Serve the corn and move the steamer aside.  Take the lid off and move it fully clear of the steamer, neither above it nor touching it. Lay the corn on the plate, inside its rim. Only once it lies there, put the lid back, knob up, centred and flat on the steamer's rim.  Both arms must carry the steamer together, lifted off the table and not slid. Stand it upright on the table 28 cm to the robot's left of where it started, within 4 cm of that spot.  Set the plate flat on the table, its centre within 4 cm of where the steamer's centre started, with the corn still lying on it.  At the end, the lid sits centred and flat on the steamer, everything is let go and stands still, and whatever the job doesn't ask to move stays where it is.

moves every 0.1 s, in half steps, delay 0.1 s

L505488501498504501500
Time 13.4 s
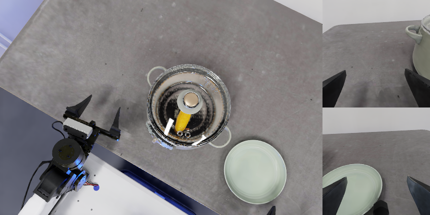C580 R588671207537525590591509460089 L461671284537526589591508460088

L511476503497508502500
L527442502493516504500
L539420502491524505500
L560412498486532508500
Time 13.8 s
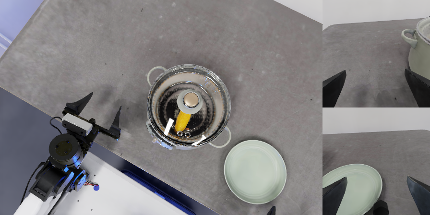C580 R588671207537525590591509460089 L463665285541531586589508455088

L576418491481538511500
L597438478480540513500
L608458469480538513500
L615476462478536514500
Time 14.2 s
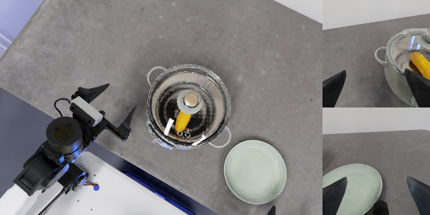C580 R588671207537525590591509460089 L482649281560544567572507431088

L618478463478534511500
L607484465480530510500
L595486468484526508500
L568490477487518506500
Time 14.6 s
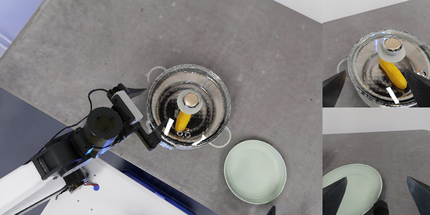C580 R588671207537525590591509460089 L501645276568554549557503418088

L546492484490512504500
L523496491495506503500
L510498494
L502500496
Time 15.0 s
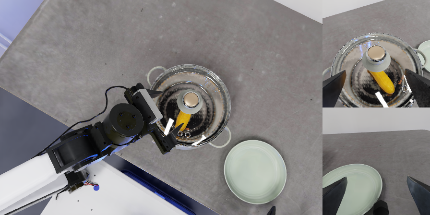C580 R588671207537525590591509460089 L508644273569558542551500414088

hold
hold
L517510508499500498487
L531522516499500498487
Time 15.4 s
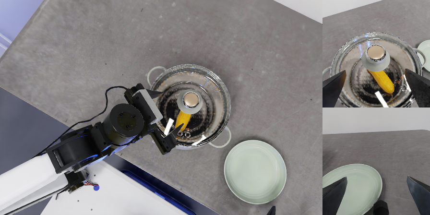C580 R588671207537525590591509460089 L509645273569559542551500414085

L549534526499500498489
L555542532
L552538531
L543530528
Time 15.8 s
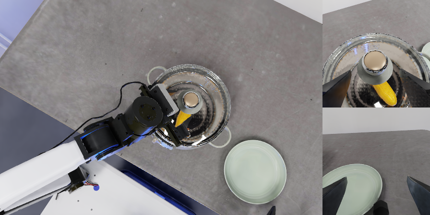C580 R588671207537525590591509460089 L517652278569560541551500414072

L530516519
L519508512
L511500507502500496460
L507498503501500497460
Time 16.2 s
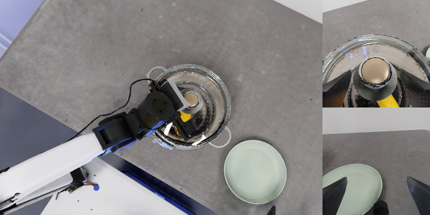C580 R588671207537525590591509460089 L522656281569559541552500414058

L504498502502500499472
L503500501500500500486
L503500501500500500486
L503500501500500500486
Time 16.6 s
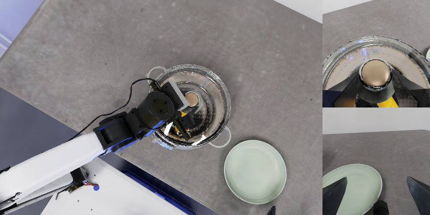C580 R588671207537525590591509460089 L522656281569559542552500414045

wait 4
R484488517494500501500 L500488500
R467476534490500504500 L500478500
R453450557488502503500 L493456504
R447436570484506505500 L491436508
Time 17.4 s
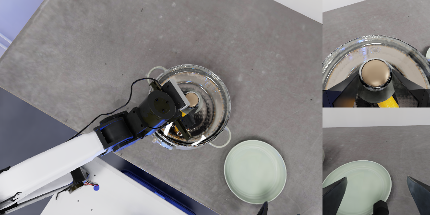C580 R581670212532532589593508463089 L522655281568561541552500414045

R435430582483508506500 L468426524505492492490
R432434584481508507500 L451420539507488489490
R423454585476506507492 L420434561510480489490
R417470583472504508492 L400452570511478491490
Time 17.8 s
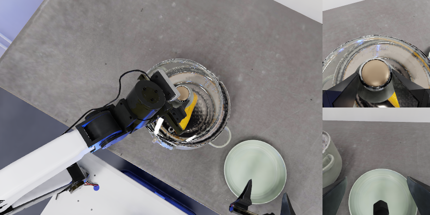C580 R567657228531546583593506463087 L513648285564564543557498418045

R412490582472504508491 L389464572509478492490
R407500582472504508495 L387472572507478493490
R406508581471504506492 L390472569507480493490
R405510582471502506494 L390470569510482494490
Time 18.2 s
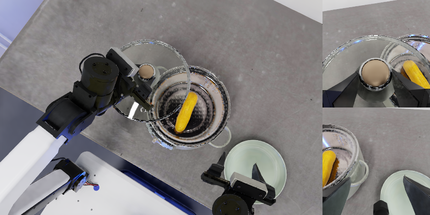C580 R548654246528561574592503462076 L490646299555563554571498430045

R403512583469500507492 L390470569513482494490
R402514581469500507495 L390468569513482494490
R412516570471500506500 L404466566513486494490
R423518559474500504500 L417462560514488496490
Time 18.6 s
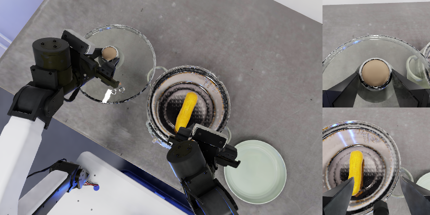C580 R526655265523576561593502462067 L464647313543564563584497446045

R450516537479500501500 L449460543516496495490
R470514523484500500500 L469462530514500496490
R489512509489502497500 L494464518513506494490
R500512500493502497500 L505464511514506496490
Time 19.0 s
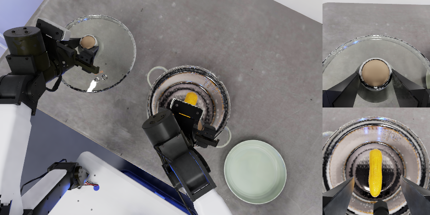C580 R518655272521582554593501463067 L454647318539564566587497451045

R505510497 L511464507514508496490
R503508501 L511464507514506496490
R503508501 L511464507514506496490
R503506501 L510466508514506496490
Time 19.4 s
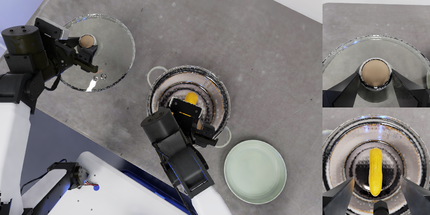C580 R518656271521582553593500462067 L455646318540564566587497451045

R503506501 L508470509512506497490
R503504501 L504480507509504499490
L501490502
hold
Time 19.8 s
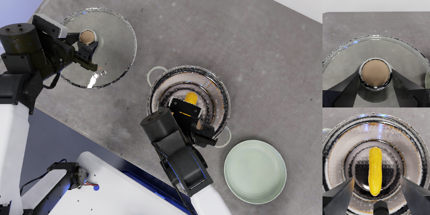C580 R518657271522582552593499462067 L456642319543559568585498448045

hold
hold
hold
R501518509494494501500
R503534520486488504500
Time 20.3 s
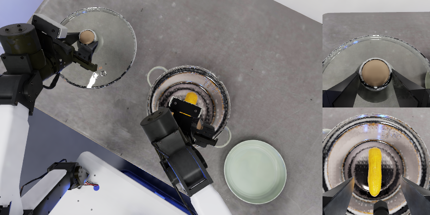C580 R518657271522582552593499462067 L456642319543559568585498448045

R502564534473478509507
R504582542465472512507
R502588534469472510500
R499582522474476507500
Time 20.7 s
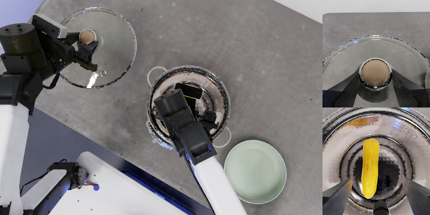C580 R520669279513590541596499472074 L456642319543559568585499448045

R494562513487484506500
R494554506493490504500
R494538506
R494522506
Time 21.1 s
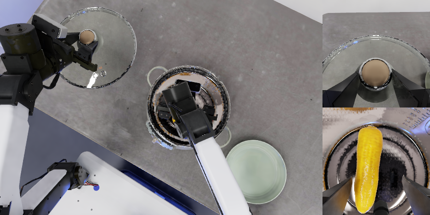C580 R521682281508594533598498480074 L456642319543559568585499448045

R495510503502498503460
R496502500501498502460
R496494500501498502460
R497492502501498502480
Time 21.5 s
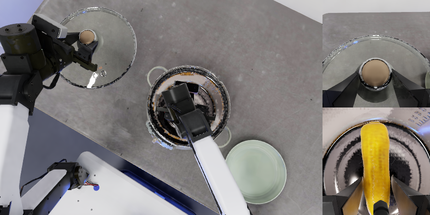C580 R520685281508594533598498480038 L456642319543559568585499448045

R497492502501500502485
R497494502501498502486
R497498499499498503486
R499484498503500501490
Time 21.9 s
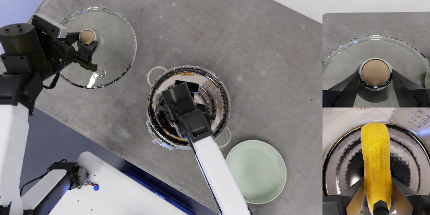C580 R520684281507594533598499480035 L456642319543559568585499448045

R498468497507500500490
R500428496515500498490
R498398497521500496490
R498382492525500494490
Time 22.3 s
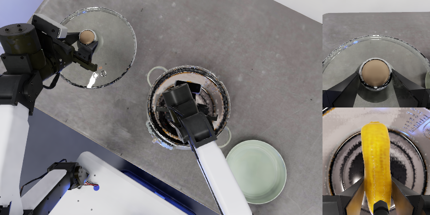C580 R520676281507592538598500481035 L456642319543559568585499448045

R499384491525502494490
R501412495518502496490
R502440496511502495490
R502474496
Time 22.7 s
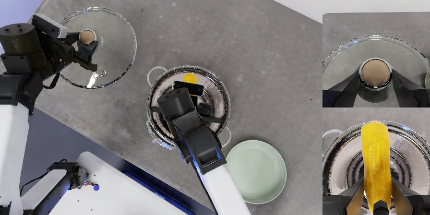C580 R519656280509585551598501481035 L456642319543559568585499448045

R503492498
hold
hold
hold
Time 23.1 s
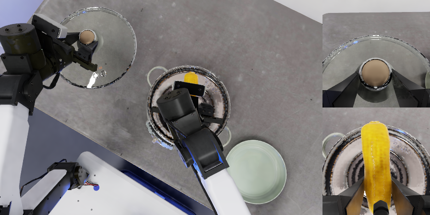C580 R519655280510585551598500481035 L456642319543559568585499448045

R514502492500502500490
R525502483498504501490
R548496464499510503490
R569492448499514505490
R590494433497518507490
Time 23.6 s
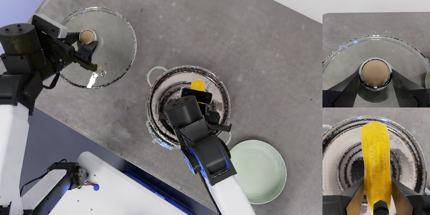C580 R526656273513587548597498478035 L456642319543559568585499448045

R601496424497520507490
R604498418495522508490
R603498419495522508490
R601506420494522506490
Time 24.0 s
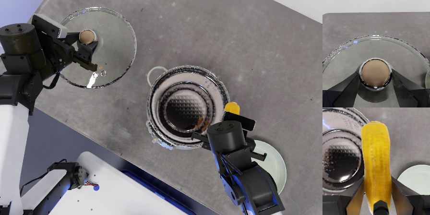C580 R546656258517589543594499465035 L456642319543559568585499448045

R598514419494520506490
R586538429494520506490
R575556438494520506490
R558586453494518506490
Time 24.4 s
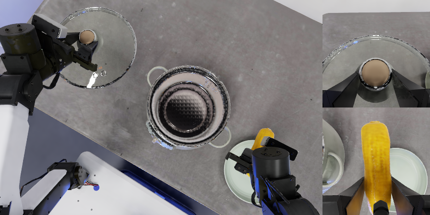C580 R564661242521591535587499451035 L456642319543559568585499448045

R550602463495518508490
R538602474497516507490
R531592481500514504490
R518574491502510503490
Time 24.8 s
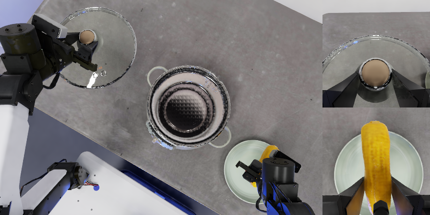C580 R574681234522594527581498441035 L456642319543559568585499448045

R511560498502506503490
R503542505504504502490
R500534504
R500520504
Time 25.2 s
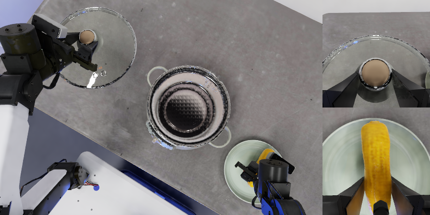C580 R576693232522594526579498438035 L456642319543559568585499448045

R499514503
R499506503503500501526
R500502500501500502526
R500500500501500502518
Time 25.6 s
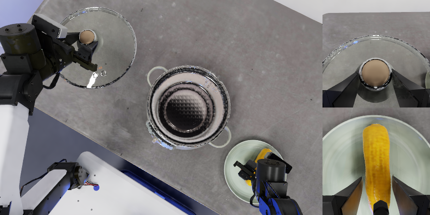C580 R576695233522594526579499438057 L456642319543559568585499448045

hold
hold
hold
hold
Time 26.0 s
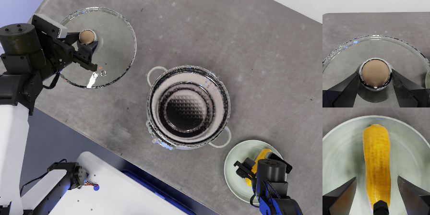C580 R576695233522594526578499438059 L456642319543559568585499448045

hold
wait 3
R500478500 L511502495
R498454501503500501500 L522502489500504500490
R493426504510504505500 L547504474499508498490
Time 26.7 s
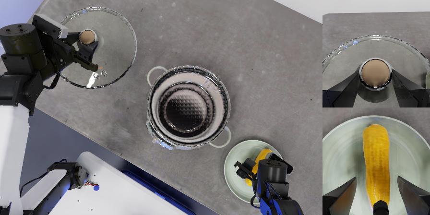C580 R576693232521594527578500438059 L457642319542559569585500448045

R484414505518508510500 L566508462498512497490
R472416508532512518500 L591510446498516497490
R463422513544516522500 L606510440499518498490
R455434518554520528495 L616510434497518499490
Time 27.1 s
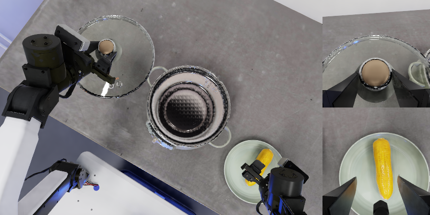C580 R572675234515588544573520435059 L474642309551558563578500437045

R452442525559524532495 L616508434497518499490
R443456530563524534490 L613508436500516500490
R439466535565524533492 L612510438500516500490
R436482537566526532489 L607512442500514500490
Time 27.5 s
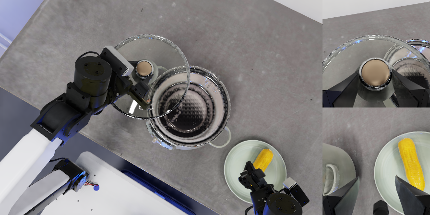C580 R563669237508572569559552438050 L495643297559559555568499427045

R435486540568528531492 L600514446500514500490
R443488537563526530500 L588512456502514499490
R451484535557524528500 L580510465503514498490
R466482525544520522500 L559510478503510498490
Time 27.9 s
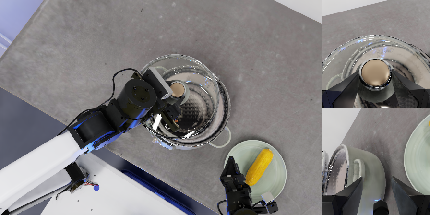C580 R550671243509544589540581456041 L514648285566561545557499418045

R477482516533514515500 L544510485503508498490
R494484509519508507500 L526506493503504498490
R499492503507504503500 L518504498
L508502502
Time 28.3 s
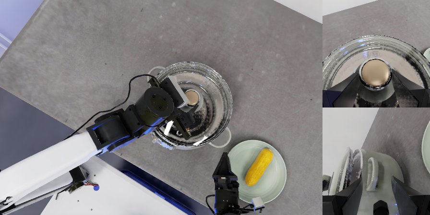C580 R546668246513528595530590469041 L522650281569560540551499414045

L502500503
L499500505
L499500505
L499500505
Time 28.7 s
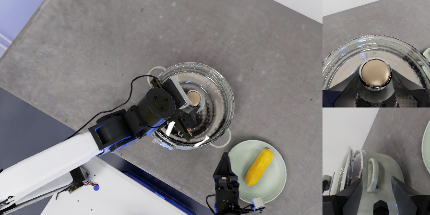C580 R546669246513528595529590469041 L522650280570560540550499414045

L499500505
L500500504
hold
hold
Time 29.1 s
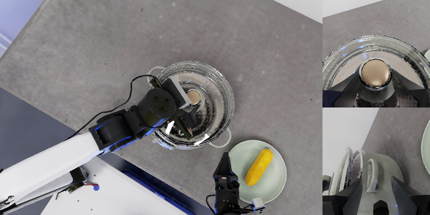C580 R546669246514529595529590469041 L522650281569559541552500414045

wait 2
L498510501
L498520501
L498528501
L498532501
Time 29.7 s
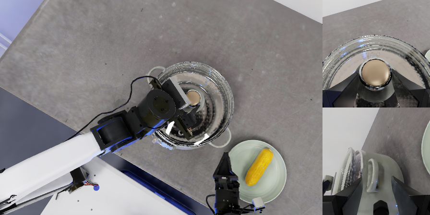C580 R546669246514528595529590469041 L522652281569559542552500414045

L498524501
L498514501
L498508501500502500521
L498506501500502500522
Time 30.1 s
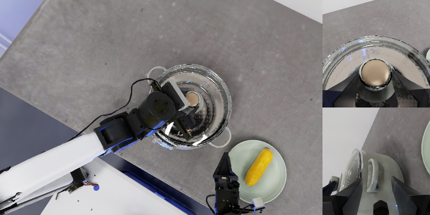C580 R546669246514528595530590469041 L523655281570558542552500415047

L496512498498502504516
L488534491494502513500
L485538491492502514500
L488532491493502511500
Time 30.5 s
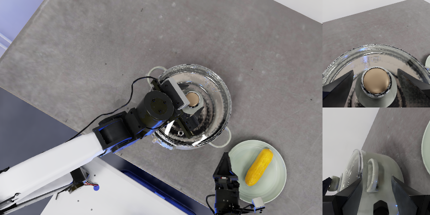C580 R546669246514528595530590469041 L523653282571555543552499415065

L491524494495502508500
L495514496
L497506499
hold
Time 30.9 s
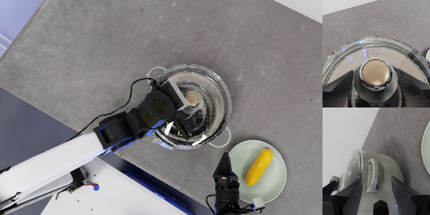C580 R546669246514528595530590469041 L522655281570558541551499414065

hold
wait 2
L492494495
L486490492
L466482495493498497500
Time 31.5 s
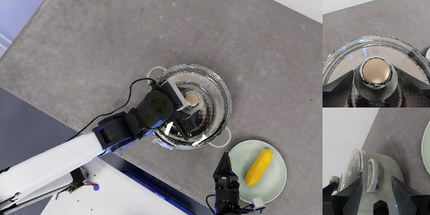C580 R546669246514528595530590469041 L521655281570558541551499414065

L452478499490498495500
L434480519476498487500
L423488535461498479500
L417498556447496471500
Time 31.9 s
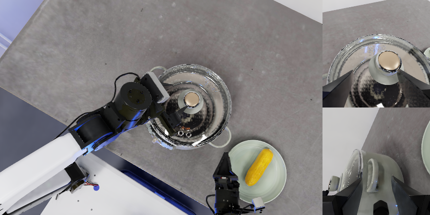C580 R546669246514528595530590469041 L511651284572558538553488416065

L418504564440498467500
L418504573438498463493
L423502573438500460493
L440518555440500459477
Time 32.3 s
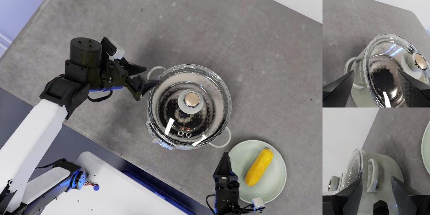C580 R546669246514528595530590469041 L492653301584551519550442436060

L455536542441498461480
L479552520448498464489
L495558508455498469500
L506546499468498478500
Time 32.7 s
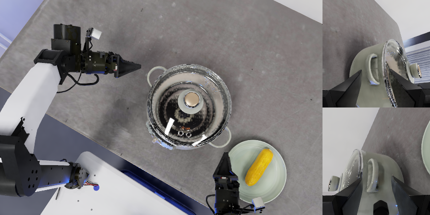C580 R546669246514528595530590469041 L486663307593536506535414463040

L508534498479498485500
L507512500491500489500
L503502501497500495500
L503496501
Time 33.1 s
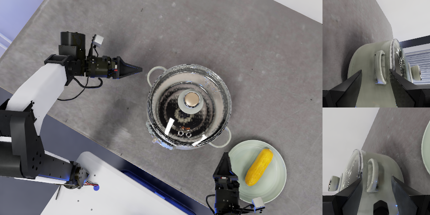C580 R546669246514528595530590469041 L486668307595531504531409471040

hold
hold
hold
hold
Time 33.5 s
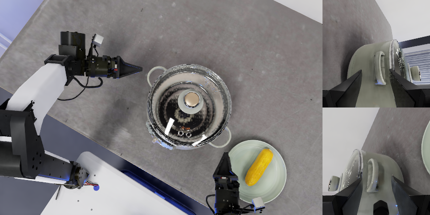C580 R546669246514528595530590469041 L486668307595530504530409471040

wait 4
R502502511 L509504499
R501504521 L520506497
R500508538 L537512499
R501512551 L546518502
R502512550 L546518507
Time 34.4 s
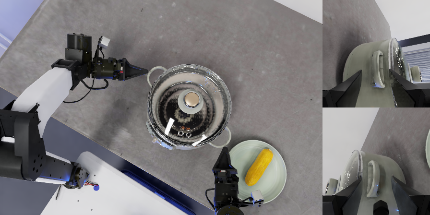C580 R546670251514529595530590468041 L492669305596529502528409471040

R504510545 L540516511
R502506529 L527512509
R500504519 L517510508
R499502510501498502460 L507508507498496501460
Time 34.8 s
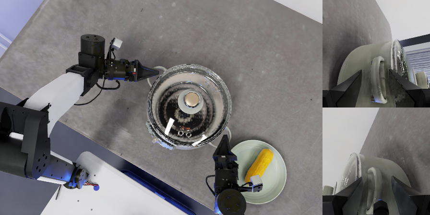C580 R547671258514529595529590468041 L499671305596529502529409471040

R499502505501498502460 L500506507498498501460
R498502501500498500475 L497506507499498503475
R497498502503498501490 L499504505501498502490
R497498502503498501490 L499504505501498502490
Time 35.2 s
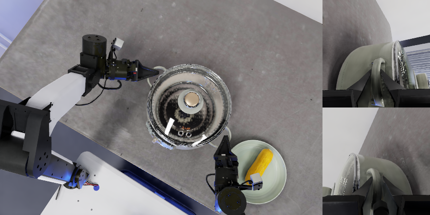C580 R548672259514529595530590468011 L499671306596529502529408472011

R497498502503498501490 L499504505501498502490
R497486502 L499492505
R497474502 L499480505
R497454502 L499460505
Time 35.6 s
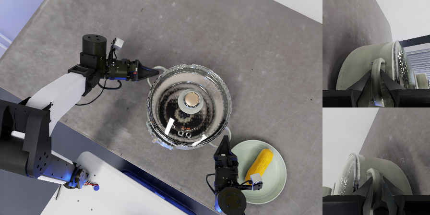C580 R548672259514530595530590468012 L499671306595530502529408472011

R499434503 L499438505
R503418505509502504490 L500422504506500494490
R506404510515504502490 L502406508513504490490
R507406512518506503490 L507408512515506486490
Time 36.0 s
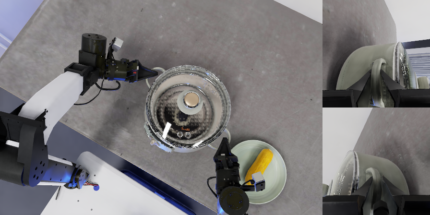C580 R546668257511537592532587461011 L498668304593536503536409480011

R506418513520506502490 L507418512517506485490
R507434512518508503490 L505436509515506486490
R507440512520508502490 L505442509515506486490
R510440513521508504490 L505442509517506485490
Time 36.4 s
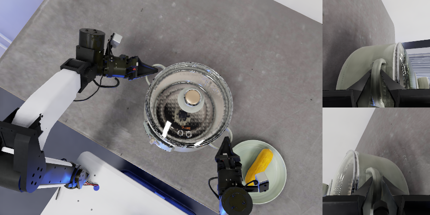C580 R546665257510538592532586461011 L498665305593537503536409480011

R510440513521508504490 L508442509517506485490
R510440513521508504490 L508442509517506485490
R510440513521508504490 L506442510517506485490
R509446511520506502490 L507450507515506486490
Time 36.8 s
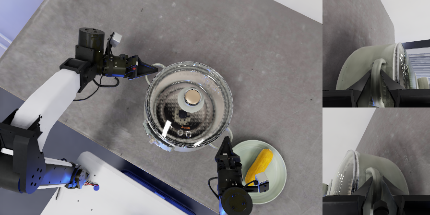C580 R546663258511535593532587463011 L499662306594535504535409477011

R508460509515506505490 L504466502510506489490
R509476506510506505490 L502484499506504494490
R508484505508506505490 L501492495
R509486504505506504490 L501496495
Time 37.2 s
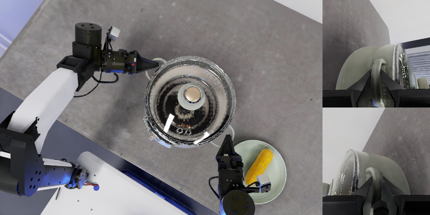C580 R546659258511531594533589467011 L499658307595531504531409473011

R508488502505506504490 L501498495
R508492502504504502490 L501500495
R508492502 L501500495
R505494501 L501502495
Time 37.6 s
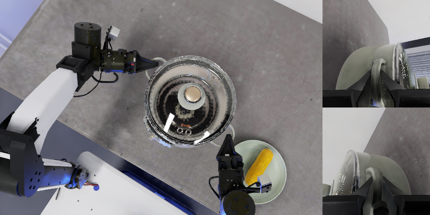C580 R546659259511530595531589468012 L499657307595530504530409472011

R505494501 L502502496
R505496501
R489496513502498499490 L480502505497498499490
R473498526502494499490 L459504513498492501490
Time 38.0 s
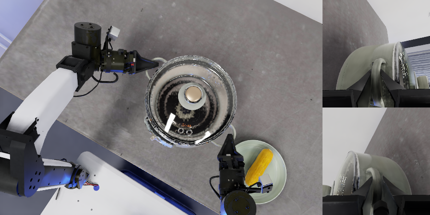C580 R547658259512530595530590468012 L499657307595530504530409472011

R449500543499488498490 L431504521498488501490
R435504551498484497490 L416504528499484503490
R419506563496478498490 L399504534499480503490
R412508570496474498490 L389506537498478504490
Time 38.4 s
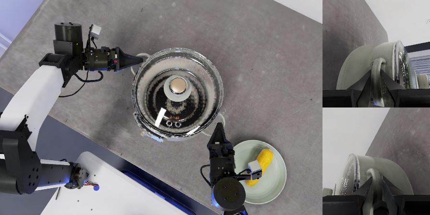C580 R537656269506528596532591472012 L484656311595528512531408475011

R404510573496472498490 L383508539498478504490
R401512572495472496490 L383510534498478504490
R398514571495472496490 L382510533497478502490
R400514570495470496490 L383510531495478503490
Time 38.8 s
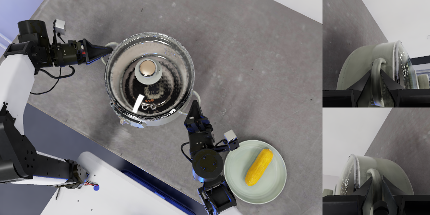C580 R520656285493527596535591477012 L462656319592529526535409478011

R400514570495470496490 L387508529494480501490
R402514569495472496490 L389508526495480499490
R408520561494474494490 L401514523495484499490
R418526550494478494490 L414518520493486497490
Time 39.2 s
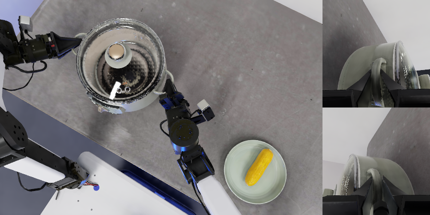C580 R505657297481527594536591481012 L443657326588530537538409482011

R436536537494482494490 L437526515493490497490
R448542527495486496490 L452530510493494497490
R466548514495488496490 L473536505492498495490
R475552506495490496490 L483538499492498495490
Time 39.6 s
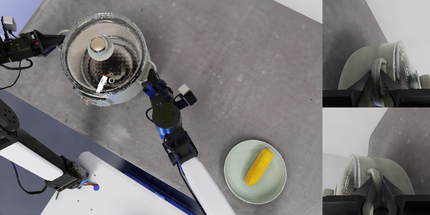C580 R494661305476528593537591482012 L432662330586530542539410484011

R484552500495492496490 L492538495492498495490
R489550497497492495490 L496536493494498494490
R492548495496492493490 L500534493494500494490
R492544495497492495490 L502530492494500494490
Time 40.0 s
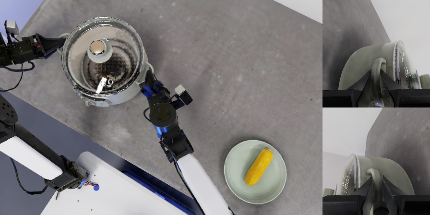C580 R493668306475528593537591482012 L430669330586530542540410484011

R493536497497492495490 L502520492494498494490
R495530496497492495490 L502516492494498494490
R494524494497492495527 L505508492492500495528
R494522494495492496527 L504506491492500495528
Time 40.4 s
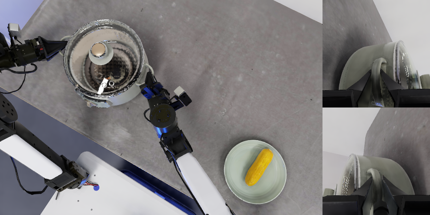C580 R493669306476527593537591484018 L430671331586529543540410482017

R493528493494492494520 L504510488488500496521
R483538487489488493500 L505536478475500501500
R479540485488486491500 L508544479472502503500
R478540483488486491500 L507544477472502503500
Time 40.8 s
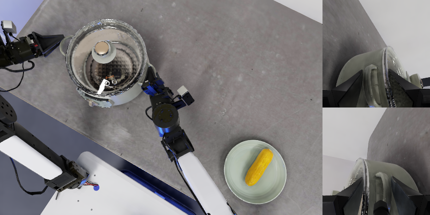C580 R495668307478524595535592485039 L429666332586523546537410476038

R479538485488486491500 L508542479473502505500
R479538485489486493500 L504536484481502507500
R483536487490490495500 L501524490487502506500
R485534488490492495500 L500514493493500504500
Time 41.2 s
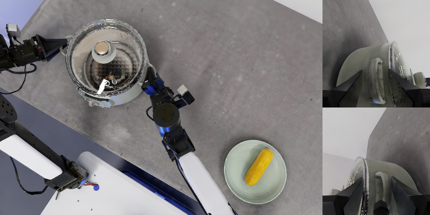C580 R495668307476525594537592485039 L430670330586527543537408484038

R485532488491492496500 L501506497
R489530490491494496500
R497526495493498497500
R507520500495502496500
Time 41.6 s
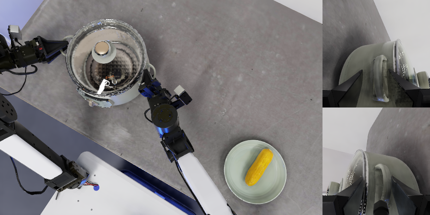C580 R492669306472527592539591485039 L430672330586529542538409486038

R508516502
R505514501
R505510501
R503508501
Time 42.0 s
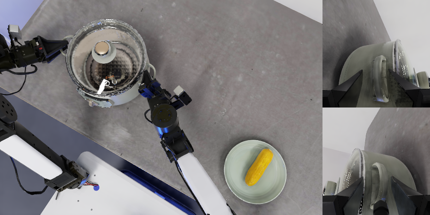C580 R492671305472529592540590484039 L430671330586529543538409486038

hold
hold
hold
hold
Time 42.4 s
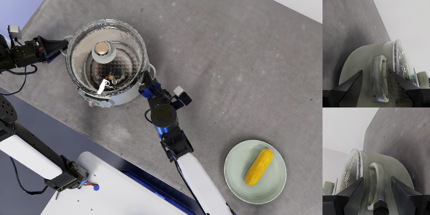C580 R492671306473529592540590483039 L430671330586530543538409486038

R502496492 L495500499
R505492485 L487498498
R515478467 L473494498500498500513
R525462452501500502500 L462492495500498500513
R545460435498500501500 L447486497500488500530
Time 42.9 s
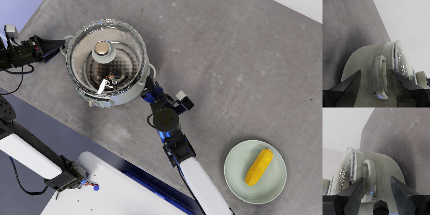C580 R496672299473532591541589481039 L425670330585530543539409486050

R561468423495500496500 L439480500499480498524
R580480416491500494500 L430470508500466500527
R595488414488500491500 L427464514502456499516
R603494411485498491500 L431464521502454499508
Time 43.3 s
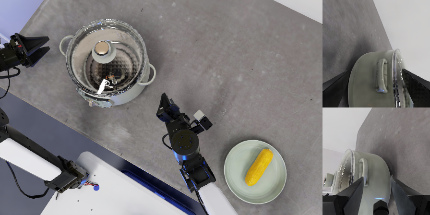C580 R508669285475538589544586476039 L415667329577531556541409494083

R600498411484498489500 L439468523501458497500
R599500409484496489500 L457478517501470497500
R598500407482496490500 L466484514502478499500
R600500406482496490500 L482492509500488500500
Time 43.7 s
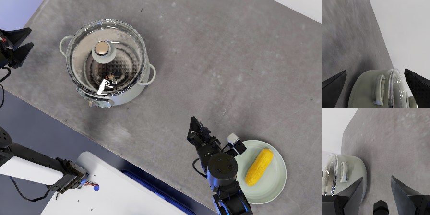C580 R528669268479549584550580466039 L406662332563530572541409502087

R600502406483496487500 L490496506
R600504406483496487500 L495498503
R597504406481496488500 L496500500
R598504403481496488500 L497500502
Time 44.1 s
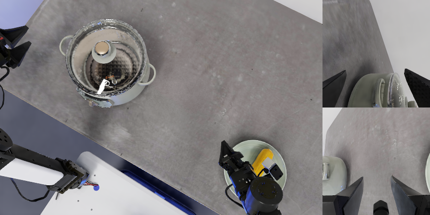C580 R549669250483560578556571458039 L405661332560530574540409504087

R598506403481494488500 L497500502
R596510404481494488500 L496500500
R593514406481494488500
R591528414481492488489
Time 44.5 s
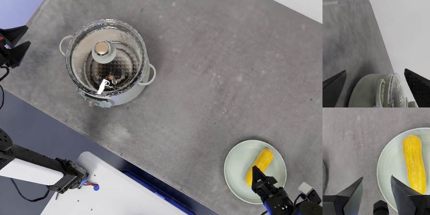C580 R572671231489572569561560448039 L404661333560530574541409504087

R589542420483492487489
R576552437487492489494
R566552450489492490500
R545536470493492493500
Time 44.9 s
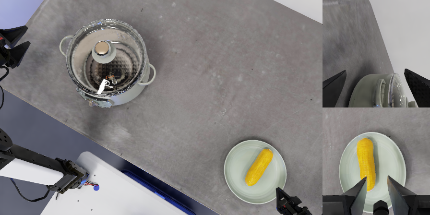C580 R589682218492580560564550442029 L404661333560530574541409504087

R529522482497494495500
R511506495
R503496501
R499490505
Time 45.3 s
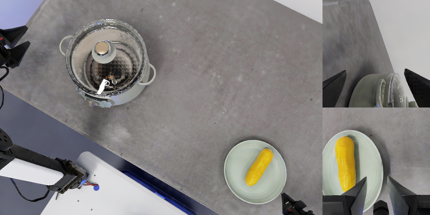C580 R593685215493582557567546442029 L404661333560530574541409504087

R498492504
R499492505
R499492505
R499492503
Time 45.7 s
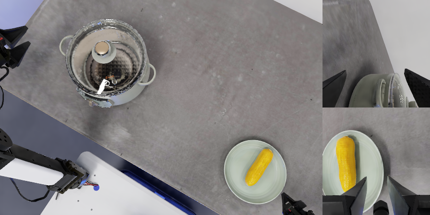C580 R593685215492582557567547442029 L404662332560530574541409504087

R498494501
hold
hold
hold
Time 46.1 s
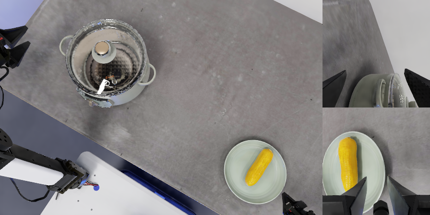C580 R592684215492581558567547443029 L404661333560530574541409504087

hold
R502520503
R505542504
R505550511
R504544518
R505530520
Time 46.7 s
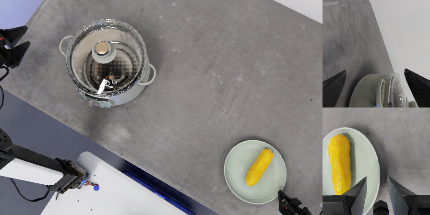C580 R592692217491581558567548443029 L404661333560530574541409504087

R507520515
R504510507500502496472
R503506501501502497472
R503502498499502498486
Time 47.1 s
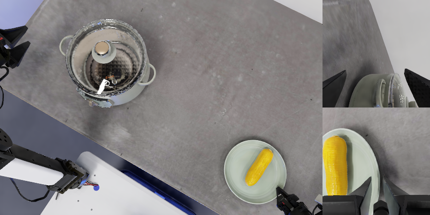C580 R593695219492581558567548443009 L404661333560530574541409504087

hold
hold
hold
R503490501
R503480501
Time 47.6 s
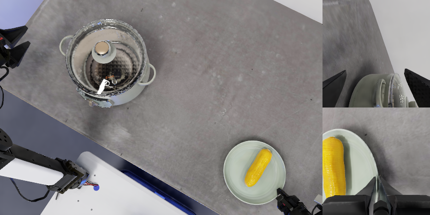C580 R593695218493581558567547443002 L404661333560530574541409504087

R500460504
R499448505
R498454504
R496468500
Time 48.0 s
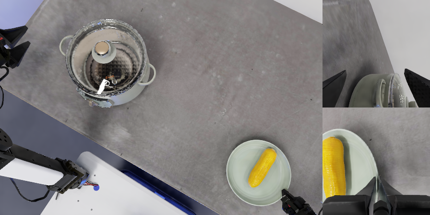C580 R593688219494581558567546442002 L404661333560530574541409504087

R496484500
R497490502
R498494504
R500494504
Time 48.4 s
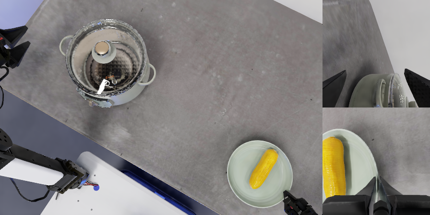C580 R593686218493582557567546442002 L404661333560530574541409504087

R500494504
R500494504
R499496505
R498496504
R499496503
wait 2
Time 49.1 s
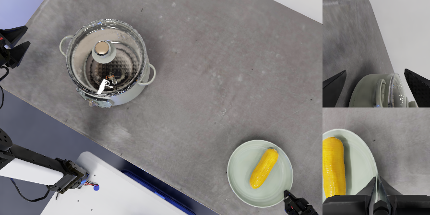C580 R593685219493581558567547443002 L404661333560530574541409504087

hold
hold
R493500507
R485500514
R468500529
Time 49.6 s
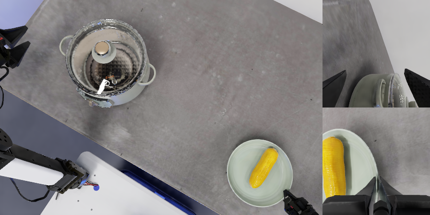C580 R592685219492581558567547443002 L404661333560530574541409504087

R457502540
R438502556
R429504567
R423502577501506497499
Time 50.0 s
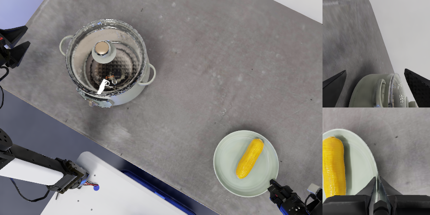C580 R581685228491581558569547445002 L404661333560530574541409504087

R423500582501508497499
R422500583501508497499
R422500583501508497499
R421502581501508497499
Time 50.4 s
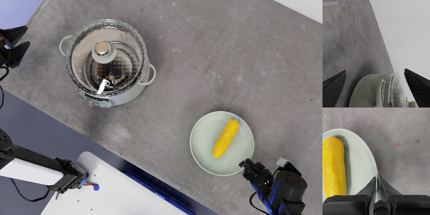C580 R562685245491581557569546445002 L404661333560530574541409504087

R421502581501508497499
R428508577501506497499
R437514569501506497499
R451522554500506496499
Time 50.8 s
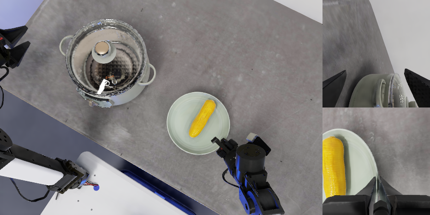C580 R545686260490581557569547445002 L404661333560530574541409504087

R463526544500506496499
R480530529501506495499
R493534519501506495499
R504528510501506495499
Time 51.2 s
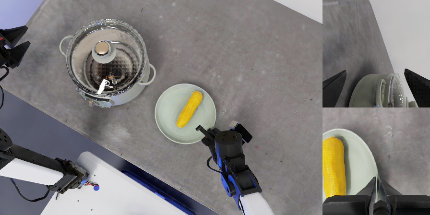C580 R539691266491582557569546444002 L404661333560530574541409504087

R507524507501504495499
R508518505
R509520499
R511514498500504496525
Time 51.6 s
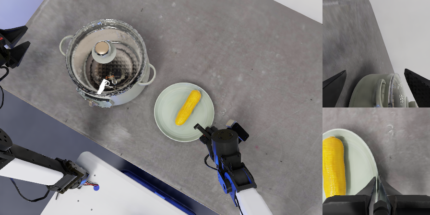C580 R539693267492581558568547444002 L404661333560530574541409504087

R509510499500504496525
R508510498500504496517
R509514495497502495500
R510514494496502493500
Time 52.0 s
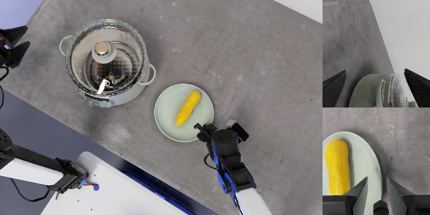C580 R539693267491580559567548444026 L404661333560530574541409504087

R510514494497502495500
R507510496
R503506498
hold
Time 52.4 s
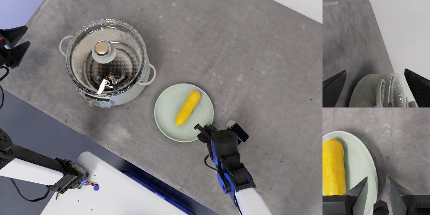C580 R539695266493581558568546443026 L404661333560530574541409504087

hold
hold
R501486490500500500521
R501470478500500500521
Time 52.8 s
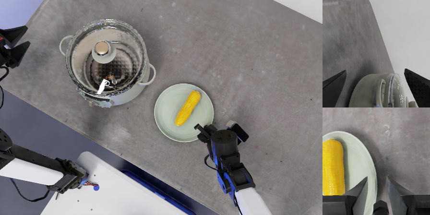C580 R540695266494581558568546443031 L404661333560530574541409504087

R503440458500500500540
R506422445500500500540
R505418439498502501530
R506422438497502499511
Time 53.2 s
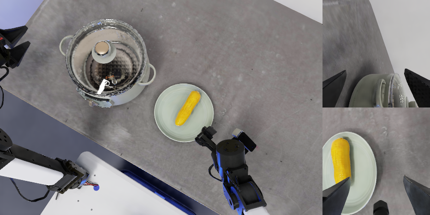C580 R541683259494581559568546444082 L404661333560530574541409504087

R504444449
R503462463
R502484480
R501492490
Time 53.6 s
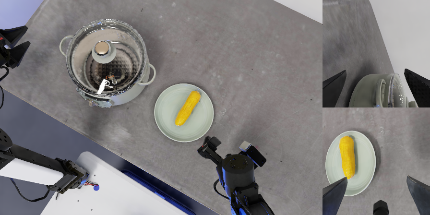C580 R541673251495581558569545443088 L404661333560530574541409504087

R501494497
R499494498
R499494498
R499494498
R500494500
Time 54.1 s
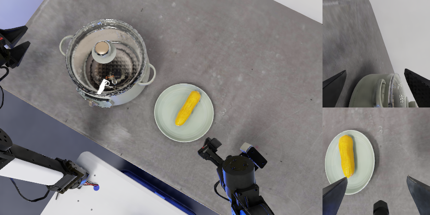C580 R541673250495582558568545443088 L404661333560530574541409504087

hold
hold
hold
hold
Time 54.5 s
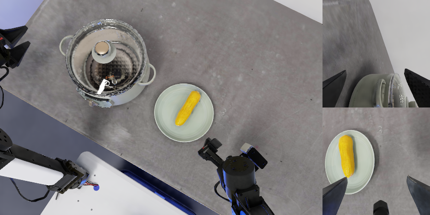C580 R541673250495582557568545442088 L404661333560530574541409504087

hold
hold
hold
hold
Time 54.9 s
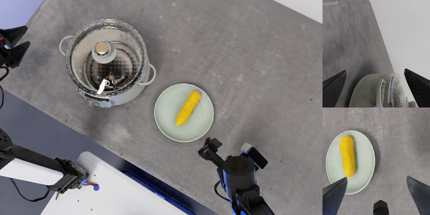C580 R541673250495582558568545442088 L404661333560530574541409504087

hold
hold
hold
hold
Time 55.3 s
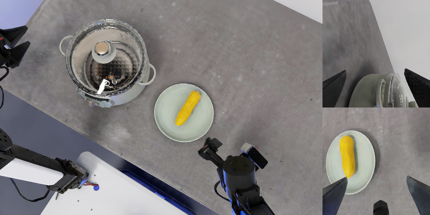C580 R541673250495582558568545442088 L404661333560530574541409504087

hold
hold
hold
hold
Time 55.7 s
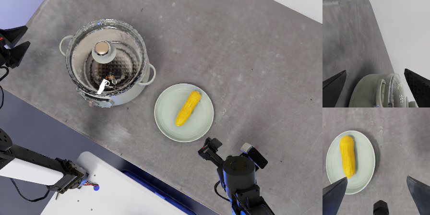C580 R541673250495582558568545442088 L404661333560530574541409504087

done
